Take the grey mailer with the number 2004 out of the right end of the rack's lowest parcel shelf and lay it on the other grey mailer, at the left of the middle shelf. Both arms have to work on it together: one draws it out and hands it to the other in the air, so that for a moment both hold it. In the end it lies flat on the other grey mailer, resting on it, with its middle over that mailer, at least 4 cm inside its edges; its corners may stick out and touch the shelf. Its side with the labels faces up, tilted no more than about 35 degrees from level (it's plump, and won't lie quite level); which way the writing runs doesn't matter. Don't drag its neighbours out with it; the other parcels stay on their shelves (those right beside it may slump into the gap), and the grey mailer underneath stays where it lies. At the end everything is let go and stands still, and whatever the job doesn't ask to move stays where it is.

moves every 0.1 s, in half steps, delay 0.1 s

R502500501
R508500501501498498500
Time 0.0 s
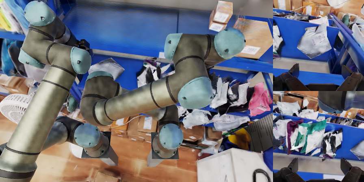C557 R563632364501588547400500502088 L427632396499588548400498501087

R519498501501494498500
R532498500501490496500
R545498500502486494500
R555498502503482493500
R566500502504480491500
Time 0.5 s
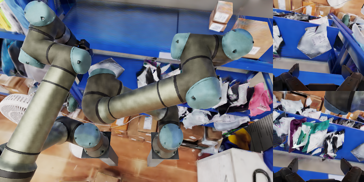C557 R570632365500588548400504494088 L427632396499588548400498501087

R573502500504478491500
R582506498505476487500
R589508496505472487500
R598512495506470485500
R603516495506468483500
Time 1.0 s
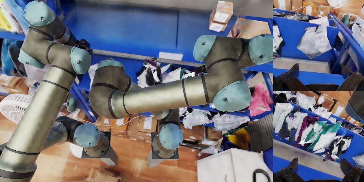C557 R589633364499586551404514474088 L427632396499588548400498501087

R611520491507466481500
R614528488508464479500
R619534486508464479500
R620540482509464478500
R623548481509462478500
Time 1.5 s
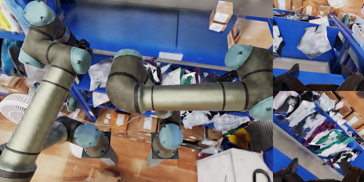C557 R614639362498583555418530451088 L427632396499588548400498501087

R623554477509462476500
R622562474510460474500
R621568470511462472500
R617576468512460470500
R614582467512462470500
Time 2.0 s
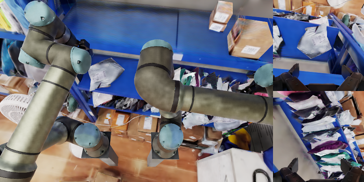C557 R642653356497579561445549433088 L427632396499588548400498501087

R608588465512462468500
R604596463512462468500
R599600461511462466500
R592604461511464466500
R586606460511466466500
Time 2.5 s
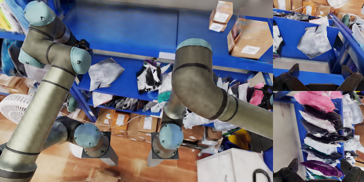C557 R663672348497575566478564427088 L427632396499588548400498501087

R577610461511466466500
R571612461511466466500
R562612462509468465500
R555612463509470465500
R548610465509472465500
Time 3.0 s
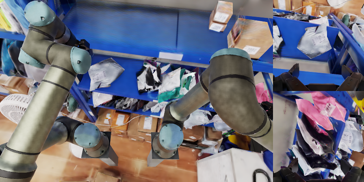C557 R680700339499569572519571432088 L427632396499588548400498501087

R540610468510474468500
R533608470509476467500
R528604472508478469500
R521598474508478469500
R518592477506480472500
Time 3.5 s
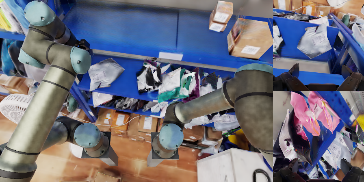C557 R688723332502564577549566444088 L427632396499588548400498501087

R514586480506482472500
R509580482506484474500
R506572483505486476500
R503564486503488480500
R502556490503490482500
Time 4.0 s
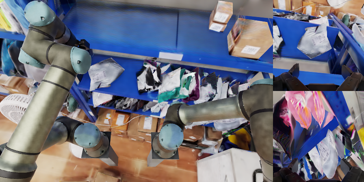C557 R690741328504560580568557453088 L427632396499588548400498501087

R499546491504490484500
R498536493502492488500
R500528494501494492500
R501516496
R501508498
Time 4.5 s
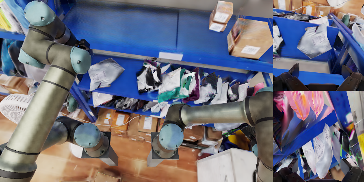C557 R690748327505559581575551458088 L427632396499588548400498501087

hold
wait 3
R510514513503496499500
R531548548504488500500
R551592597506476500500
R553624634506470502500
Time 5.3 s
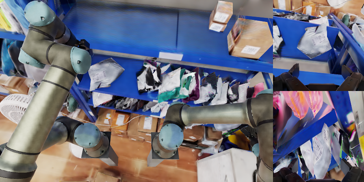C557 R694756334500557582578552464088 L427632396499588548400498501087

R540628640506470502500
R521596607504480501500
R507548554502490501500
R501512515
hold
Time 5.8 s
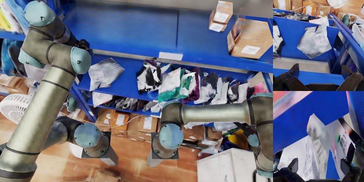C557 R699774354488555583582553477088 L427632396499588548400498501087

hold
hold
R500500500500500500460
R500500500500500500460
R500500500500500500460
R500500500500500500460
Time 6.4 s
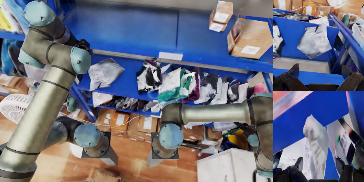C557 R699774354488555583582553477064 L427632396499588548400498501087

R500500500500500500460
R500500500500500500460
R500500500500500500460
R500500500500500500460
hold
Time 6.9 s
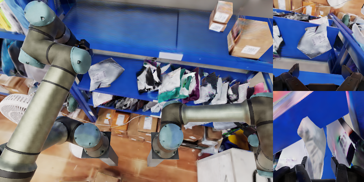C557 R699774354488555583582553477052 L427632396499588548400498501087

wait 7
R498500493
R497498486
R492496476499500502490
R493494469
R494494470499500504490
R494492470
R494492470497500501490
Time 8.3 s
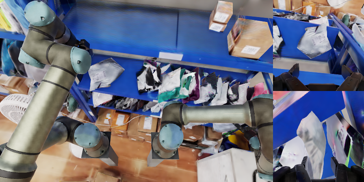C557 R698774348486555582580555477052 L427632396499588548400498501087

R493490467
R493490469496502500490
R491488469496502500490
R492486471493500502490
R494486472
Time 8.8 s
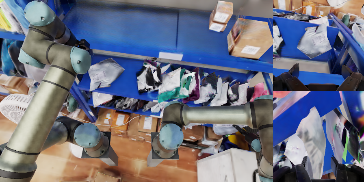C557 R696772342487557581580554475051 L427632396499588548400498501087

R495486474496500500490
R495488474
R493488478496500500490
R495488481
R496488483494500500490
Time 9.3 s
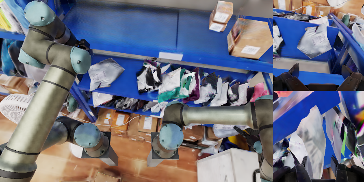C557 R694769337485560579580554474051 L427632396499588548400498501087

R496490483
R497490486
R497492486498500499490
R496492488
R498494489496500500490
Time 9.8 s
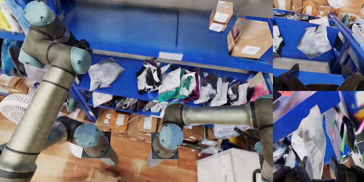C557 R693768334486562577580553472051 L427632396499588548400498501087

R493488484494502500490
R490482481491502501490
R487478478491502501490
R495486485
R497494492
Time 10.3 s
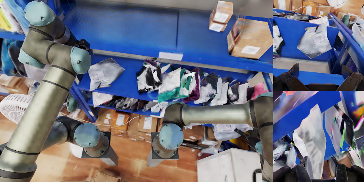C557 R691765330486566574579552469051 L427632396499588548400498501087

hold
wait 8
R498494495498500499490 L510500495503490486500
R494488489496500499490 L523500492504482474500
R489484485494502500490 L531498486504478467500
R487484484492502499490 L532498484503480471500
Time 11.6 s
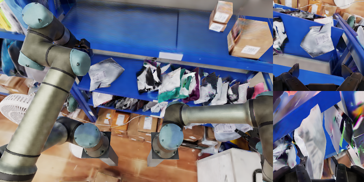C557 R690764329486567573580551468051 L429632395504587549401508494087

R489484485492502499490 L530498484504482474500
R487484484492502499490 L529500486504482474500
R484482485491504501490 L529498486501482475500
R482482486490504503490 L529498486501482475500
R481482488489504502490 L530498484499482474500
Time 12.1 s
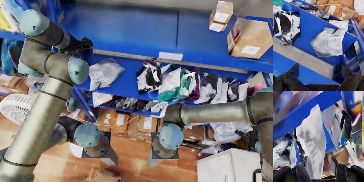C557 R687759325488572568579549462051 L436631392515584552407531478087

R481482488489504500490 L530500484499482474500
R480482490489504500490 L531498482499482474500
R480482490491504501490 L529498481499484474500
R479482494491504501490 L529498481498484471500
R479482494491506501490 L526500482497484473500
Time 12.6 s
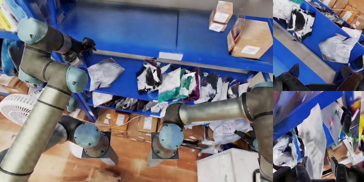C557 R683756323490577563577546456051 L442631388524580554418547468087

R478484496491506501490 L527500480497482473500
R476484495491506501490 L528498479497484473500
R476484495492506499490 L527498480496484473500
R476484495492506499490 L525498480496486473500
R475486497491506501490 L526498478494486472500
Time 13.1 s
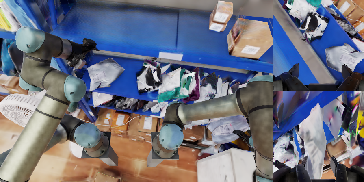C557 R677752322492581558575543450051 L448631384534576556434562456087

R475488497491506501490 L524498477494486472500
R475488497491506501490 L526498478494486472500
R474488496491506501490 L524498477493486474500
R474488494491506501490 L525498475493488474500
R477488493489504500490 L523498474491488473500
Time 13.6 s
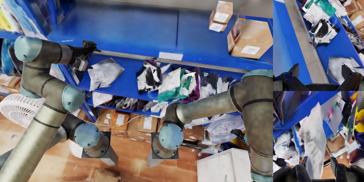C557 R671749321495585552572539443051 L454630378544570557456572446087

R478486491487504499490 L523498474492488471500
R478486491487504499490 L522498476489488472500
R476486489487504499490 L521498474489488472500
R479488488485502501490 L521498474489488472500
R480486486483502500490 L519498473489488472500
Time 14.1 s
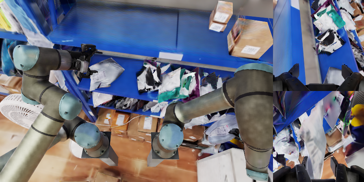C557 R666746318496590543570533437050 L459630372553563556478574437087

R481486488485502501490 L519498473489490472500
R480484486485502501490 L519500473489490472500
R482484485486500503490 L520498471489492472500
R482482485486500503490 L517498472487492473500
R484482485488500504490 L515498472485492473500
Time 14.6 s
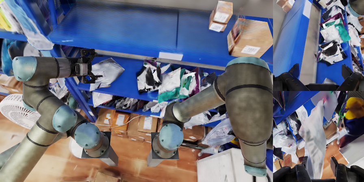C557 R662743315496594533569526433050 L463629367561557555497572430087

R486482486489500502490 L518500470485492473500
R484482485490500503490 L515498472487492473500
R486480486492500503490 L516498470485492473500
R486478486494500504490 L513498471484492475500
R489478485 L516494470485492473500
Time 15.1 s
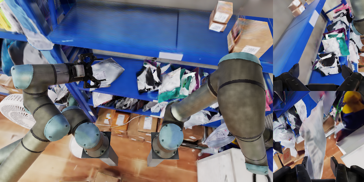C557 R659738311493597525568523430050 L467629360571548551517559421087

R488476482495500502490 L511488472483496472500
R494484487 L507492481488496480500
R496492494 L503496493495498492500
hold
hold
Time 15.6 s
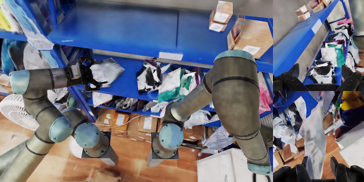C557 R657735309493597523568522430050 L468627357576543550525551418087

hold
hold
L475486488505492491500
L422454459522476472500
L379430423538462457500
L394438418540464462500
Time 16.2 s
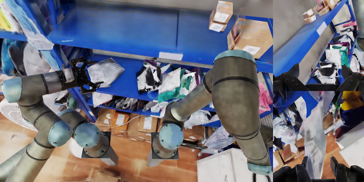C557 R657735309492597523568522430050 L460623353575531559537554424087

L446470451522480481500
L487492484507494494500
hold
hold
hold
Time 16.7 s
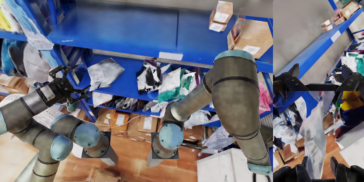C557 R657735309492597523568522430050 L450617344569513571553557437087

hold
R500496496
R495486479501498503490
R489468457500494504490
R481446433499490508490
R469428419496488509490
R456414408498486512490
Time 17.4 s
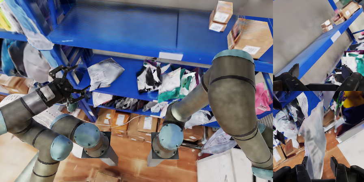C557 R653727299486597522570525434050 L450617344569513571553557437087

R442402407501484515490
R431392407502484516490
R421386416505484515490
R414384424508484514490
R410388438509482514490
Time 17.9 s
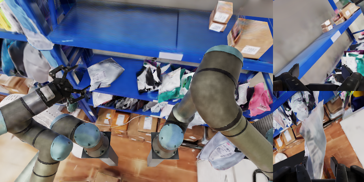C557 R639706282474594522574534443050 L450617344569513571553557437087

R416398450508484514490
R426414465506488511490
R441432475506492507490
R461456485505494504490
R483480494
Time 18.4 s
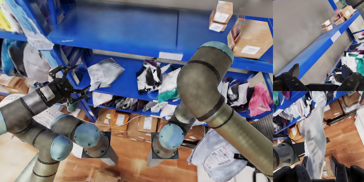C557 R622686272463589525576545454050 L450617344569513571553557437087

R496494499
hold
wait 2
R504486506499496497490
R513452527498486495490
R524400559495468490490
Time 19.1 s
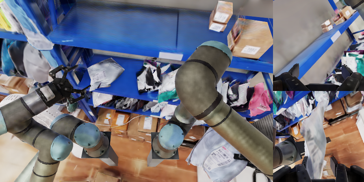C557 R622683274463590523578544456050 L450617344569513571553557437087

R526348598493450484490
R511308633493436480490
R479284661492428477490
R437272673492424476490
R391276670495422474490
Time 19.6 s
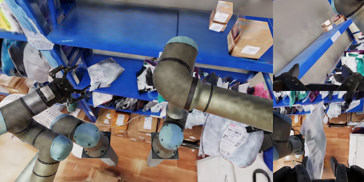C557 R621641303471596502596529497050 L450617344569513571553557437087

R352292651497424475490
R330320619498430478490
R331356583499440480490
R358396550501452485490
R405438523502470490490
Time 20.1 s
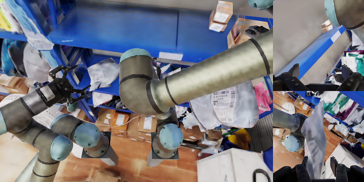C557 R587602329490599490588514545050 L450617344569513571553557437087

R458474508500486496490
R489494500
hold
hold
hold
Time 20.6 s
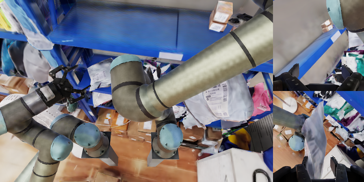C557 R581599330492599489585512551050 L450617344569513571553557437087

R500500504
R495500513502494501490
R487500527503486499490
R476500540504478500490
R466498554504474500490
R455500562504468501490
R442498568504462501490
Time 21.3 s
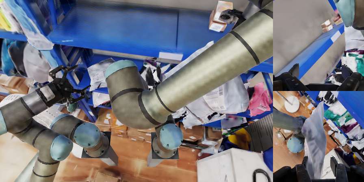C557 R576599339494599491576511564050 L450617344569513571553557437087

R428500569504458501490
R416498568506456502490
R402498565506454502490
R390498556507454503490
R381498546505454504490
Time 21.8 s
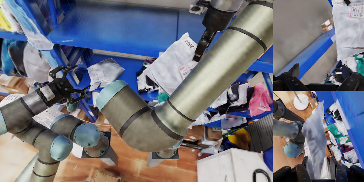C557 R556598354495600493549509586050 L450617344569513571553557437087

R377498534505454504490
R375498523502454505490
R379498509502456505490
R385498498502458505490
R397498490502464505490
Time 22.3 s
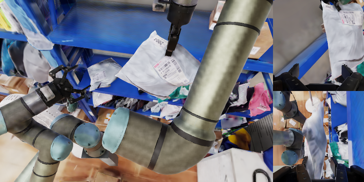C557 R531598358494600493519508598050 L450617344569513571553557437087

R409498486502468505490
R425498484500474504490
R443500487501480503490
R465500491500488500490
R484500496
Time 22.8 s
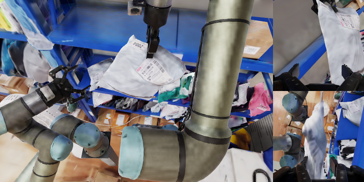C557 R513598355492599493497507600050 L450617344569513571553557437087

hold
hold
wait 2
L507506503497504501500
L531520508491512507500
L565540514478524513500
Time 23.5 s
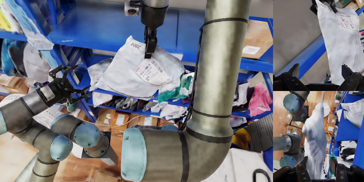C557 R512598355493599492496508600050 L452618345571515569551557435087

L593560519466534517500
L607568518457544516500
L608572514451548511500
L603566510447550503500
L590558511444546495500
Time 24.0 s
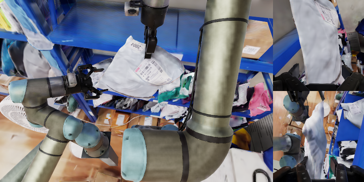C557 R512598355493599492496508600050 L472631348584538538523538411087

L576542510449542489500
L557528513455532485500
L540516513465522484500
L524508511476514489500
L510504506489506496500
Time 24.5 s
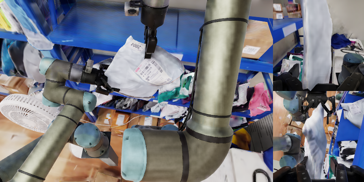C557 R512598355493599492496508600050 L486639350593537500499503400087

hold
hold
hold
hold
L500498500500500500460
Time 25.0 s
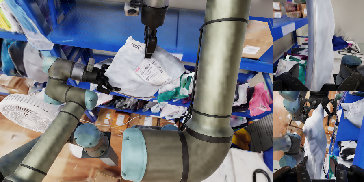C557 R512598355493599492496508600050 L487640351593536497497500400087

L500498500500500500460
L500500500500500500460
L500500500500500500460
L500500500500500500460
L500500500500500500460
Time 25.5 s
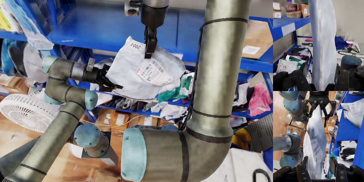C557 R512598355493599492496508600049 L487639351593536498497500400058

L500500500500500500460
L500500500500500500460
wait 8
R502500501500502504490 L496496500501502503490
R504500501499502508490 L491492501500502506490
R505500504499504515490 L484486502499502513490
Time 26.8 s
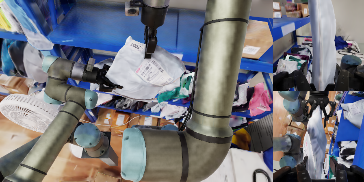C557 R512598355490599492497507600049 L486639351593537497496500400057

R504500506498502516490 L479482505498502516490
R504500506497504518490 L476480506498504521490
R504502506497504518490 L476480506498504521490
R504504506497504520490 L476482506498504521490
R502504505498504521490 L476482506499504519490
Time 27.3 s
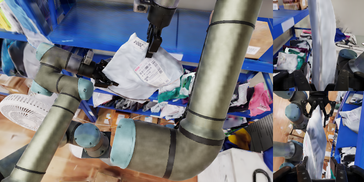C557 R513598356476597491498509600049 L482635352586550494494498400057

R500504506497504520490 L476482508497504518490
R500506506497504518490 L476482508497504518490
R500508506497504520490 L476482508497504520490
R500510504498504521490 L476482508498504521490
R499510504498504521490 L476482508498504521490
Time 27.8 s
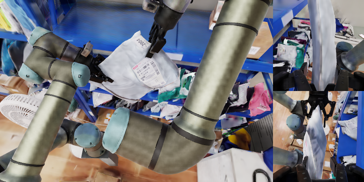C557 R513599357461591490500511599049 L476631354577563490492495400057

R496512505498504521490 L474484507498504521490
R496512505497502520490 L474484507497504520490
R496514505497504520490 L476484508496504522490
R496514505497504520490 L476482508498504523490
R494518504498504523490 L476484508498504523490
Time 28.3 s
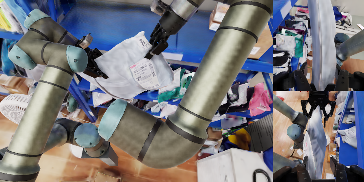C557 R512602358448585489501513599049 L471627355567573487490491401057

R492516503498504523490 L475482510498504523490
R492518503497504525490 L475484510496504522490
R492520503497504525490 L475482510497506525490
R490522503497504525490 L476482508497506525490
R490524503497504525490 L477482510496506526490
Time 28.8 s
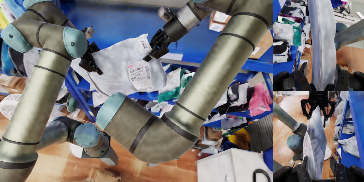C557 R511607359431572490501515599048 L465623357550585483488487402057

R489524502496506526490 L477482508496504526490
R489526502496506528490 L479482509496504526490
R489526502496506528490 L479480509496504526490
R489526502496504526490 L481480510496506526490
R487526499496504526490 L484480509496506528490
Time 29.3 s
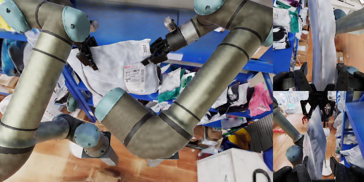C557 R508612360417555491502519598048 L460619359531593479488482402057

R488526498496504526490 L486482508496506528490
R488528498497506529490 L488482508496504528490
R488526498498506527490 L490482509496504526490
R490526498496506526490 L493482508498506527490
R494516498498502516490 L496488505498504516490
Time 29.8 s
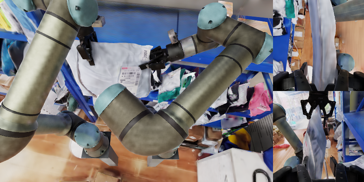C557 R506618359408538493502521598048 L457615361511596475489477403057

R494516498497502518490 L499490504498504516490
R494516498497502518490 L499488504497502518490
R494518498497504520490 L499486504498504521490
R495514496498504516490 L501488503497504518490
R495514496498504516490 L503488503498504516490
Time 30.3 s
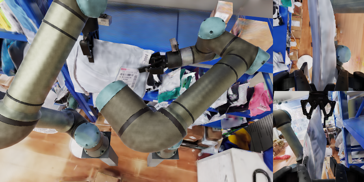C557 R504622359403524495501523597048 L457612362496596474489473404056

R495516496497502518490 L503486503497504518490
R497512497498502512490 L503490503498502512490
R499510497498502512490 L504492501498502512490
R499508497498502512490 L506492500498502512490
R498510495499502515490 L506490500499502515490
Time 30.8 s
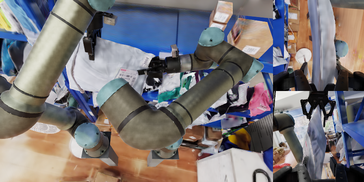C557 R504625358401514497501525597048 L458610362486595472490471405056

R500508496499502515490 L506490500499502513490
R500506496498502510490 L504494501498502510490
R499506497499500508490 L504494501499502508490
R499504497500500506490 L504494501499502508490
R499506497499500508490 L506494500499502508490
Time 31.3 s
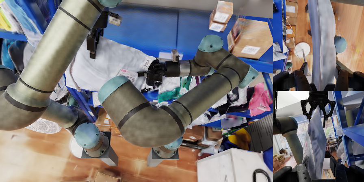C557 R503627358400506498500525597047 L459608363477593472491469405056

R501504496499502508490 L504494500500502506490
R501504496497502507490 L504496500498500506490
L504496500
R499502497499500504490 L504496501500500506490
R499502497500500504490 L504496501
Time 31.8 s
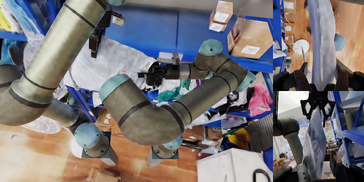C557 R504628357400501500500526596047 L460607362473592471492468406056

R499504497500500506490 L504496501500502506490
L504498501
R501502498499500504490 L504498501499502504490
R501500498499500504490 L504496500499500504490
R501502496500500506490 L504496500500502506490
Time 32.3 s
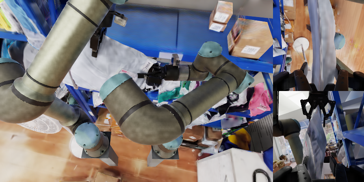C557 R503628357400498500500526596047 L460606363470591471492468406056

L504496500
R501502498500500506490 L504498501500502504490
L502496501
hold
hold
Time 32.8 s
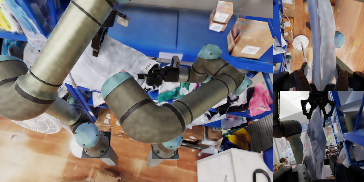C557 R503629357400494500499527596047 L461605363467590471493467406056

hold
hold
R501500498500500500540
R501500498500500500540
R501500498500500500540
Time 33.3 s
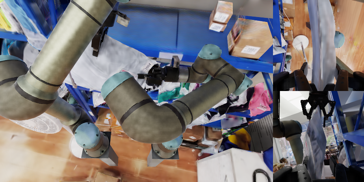C557 R504629357400494500499527596051 L461605363467590471493467406056

R498500499500500500532
R498500499500500500520
R500500500500500500507
hold
hold
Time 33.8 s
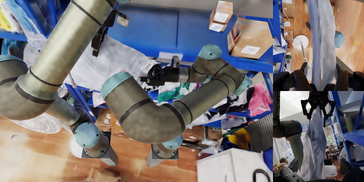C557 R504629356400494500499527596087 L461605363466590471493467406056

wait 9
R510492502497502503500
R537472504491506512500
R580442505482514523500
R620414501479520537500
R649394491480522546500
R666382474486524553500
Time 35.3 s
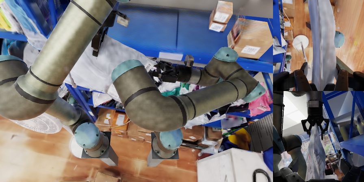C557 R522615357404475513502538593087 L461605363466590471493467406056

R669382456492524553500
R657394443499522547500
R627416442503518537500
R583446457504512523500
R536474480502506511500
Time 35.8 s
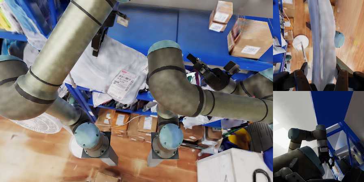C557 R553595347419447526503541591087 L461605363466590471493467406056

R508492495
hold
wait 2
L496510494497490501490
L485532479494464500490
L471562459487428499490
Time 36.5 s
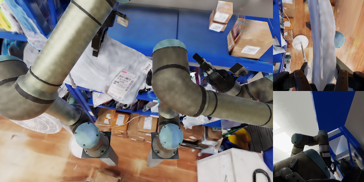C557 R555593345421445527503540592087 L461607362468589468499466406056

L463586441482396497490
L466604431475376499490
L476610429470366499490
L487606435467368502490
L497594447466380500490
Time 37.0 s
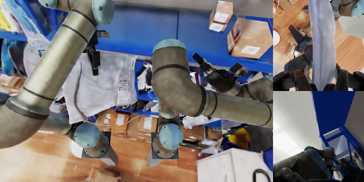C557 R555593345421444527503540592087 L454627349508581442566452442056

L501576464470404499490
L503548480480438497490
L502520490492472499490
L501504496498494499490
hold
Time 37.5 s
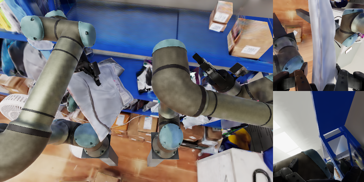C557 R555593345421444527503540592087 L454639343542571444584446494056

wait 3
L504502500499500497490
L514508503497498490490
L529516507496494481490
L544524513494490470490
L557528520495488462490
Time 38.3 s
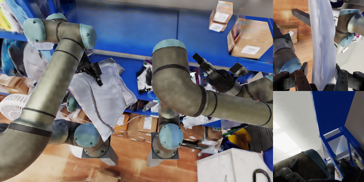C557 R555593345421444527503540592087 L458641344548567443580440497055

L564530529497484452490
L567532539499478446490
L566534547501470442490
L559534557506464440490
L549534568510458440490
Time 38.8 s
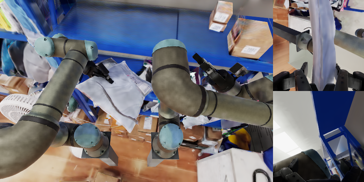C557 R555593345421444527503540592087 L473649353581538456546412509055

L534536578514452441490
L517538584516448446490
L499538585521442452490
L480538585523440457490
L463540578523438464490
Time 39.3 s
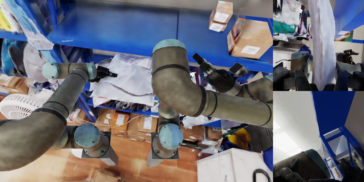C557 R555593345421444527503540592087 L476657371600503498503400505055

L449542570522438470490
L441542559519438477490
L437540546517442485490
L437536536514450491490
L443532525511458494490
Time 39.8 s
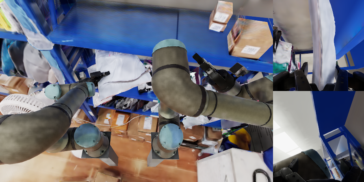C557 R555593345421444527503540592087 L464667383590483541487402488055

L455524517510470495490
L472514511505480498490
L487506506503492499490
hold
hold
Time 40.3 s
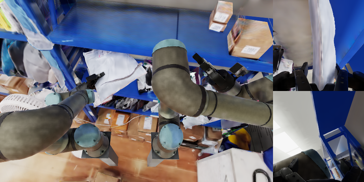C557 R555593345421444527503540592087 L458670386582480553488402482055

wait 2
L499502508500498500490
L494506532499492497490
L488514570499482497490
L481526604497472497490
L476546628494464500490
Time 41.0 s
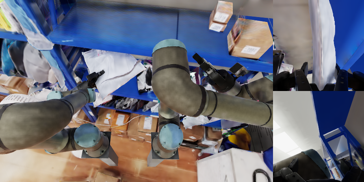C557 R555593345421444527503540592087 L456672393578479559488402482055

L473570637490460505490
L472592639487456510490
L474606629487458516490
L476614611486460520490
L479608588487468523490
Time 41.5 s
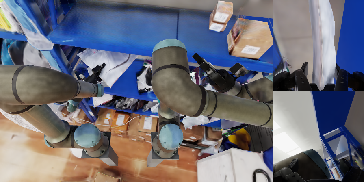C557 R555593345421444527503540592087 L450690423556489582499401488055

L483590562488474521490
L489558539492486514490
L495526518497494507490
L500506506
hold
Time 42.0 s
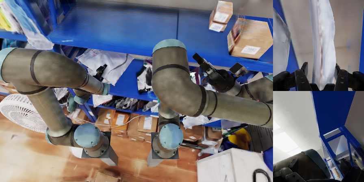C557 R555593345421444527503540592087 L447705434544501590513401495055

hold
hold
L500518504
L501554509
L501570509
L500548506
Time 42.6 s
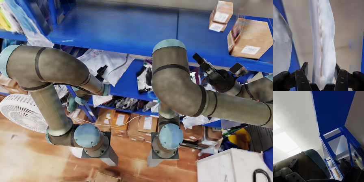C557 R555593345421444527503540592087 L447710434544501590513401495055

L499514502
hold
hold
hold
L499502497498500499534
L498502495497500501534
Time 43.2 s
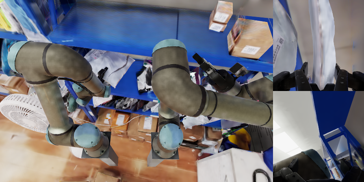C557 R555593345421444527503540592087 L447714435544501590513401495054

L496506488494500504534
L494508483493500508524
L491512479492498510510
L491512479491498512500
L490514477492500510500
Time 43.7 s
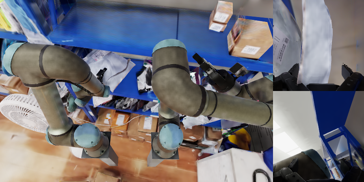C557 R555593345421444527503540592087 L446716431543508590518402500088

L490514475492500510500
L489516474493500508500
L488516476492500510500
L488516476493500508500
L489514474493500508500
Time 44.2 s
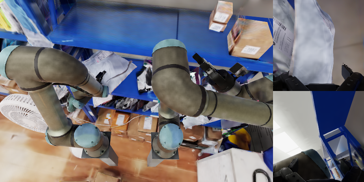C557 R555593345421444527503540592087 L443719426543517589525403506088

L489508474495500507500
L487504473
L486502471
L486502469497500501500
L486500471
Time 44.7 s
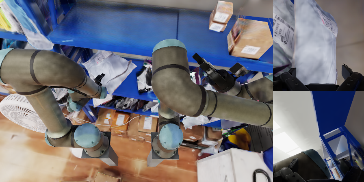C557 R555593345421444527503540592087 L441721421542520588528404508088

L486500471
L486498471
L487496472
L491488479
L493482484
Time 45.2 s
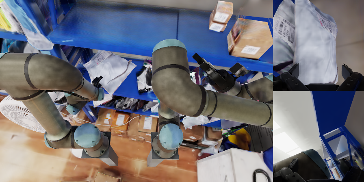C557 R555593345421444527503540592087 L438720415542521588528405509088

L495474490
L497470492
L498470495
L498468495
L498468495
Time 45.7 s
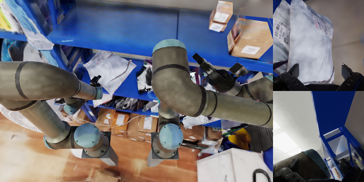C557 R555593345421444527503540592087 L437714413542521588528405509088

L498468495
L499470497
L498470495
L499476497
L499484497
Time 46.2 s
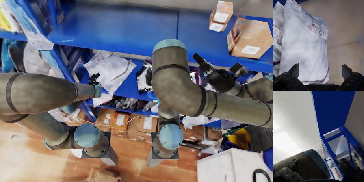C557 R555593345421444527503540592087 L436706411542521588528405509088

L500494500
hold
hold
hold
hold
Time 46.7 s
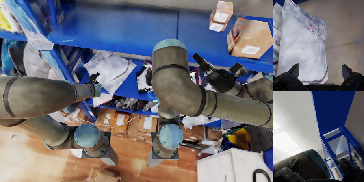C557 R555593345421444527503540592087 L436706411542521588528405509088

hold
hold
hold
hold
hold
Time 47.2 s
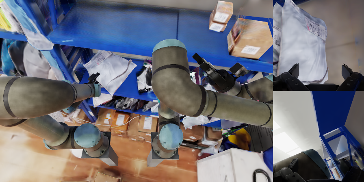C557 R555593345421444527503540592087 L436706411542521588528405509088

hold
hold
hold
hold
hold
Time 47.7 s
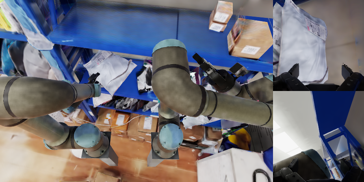C557 R555593345421444527503540592087 L436706411542521588528405509088

done
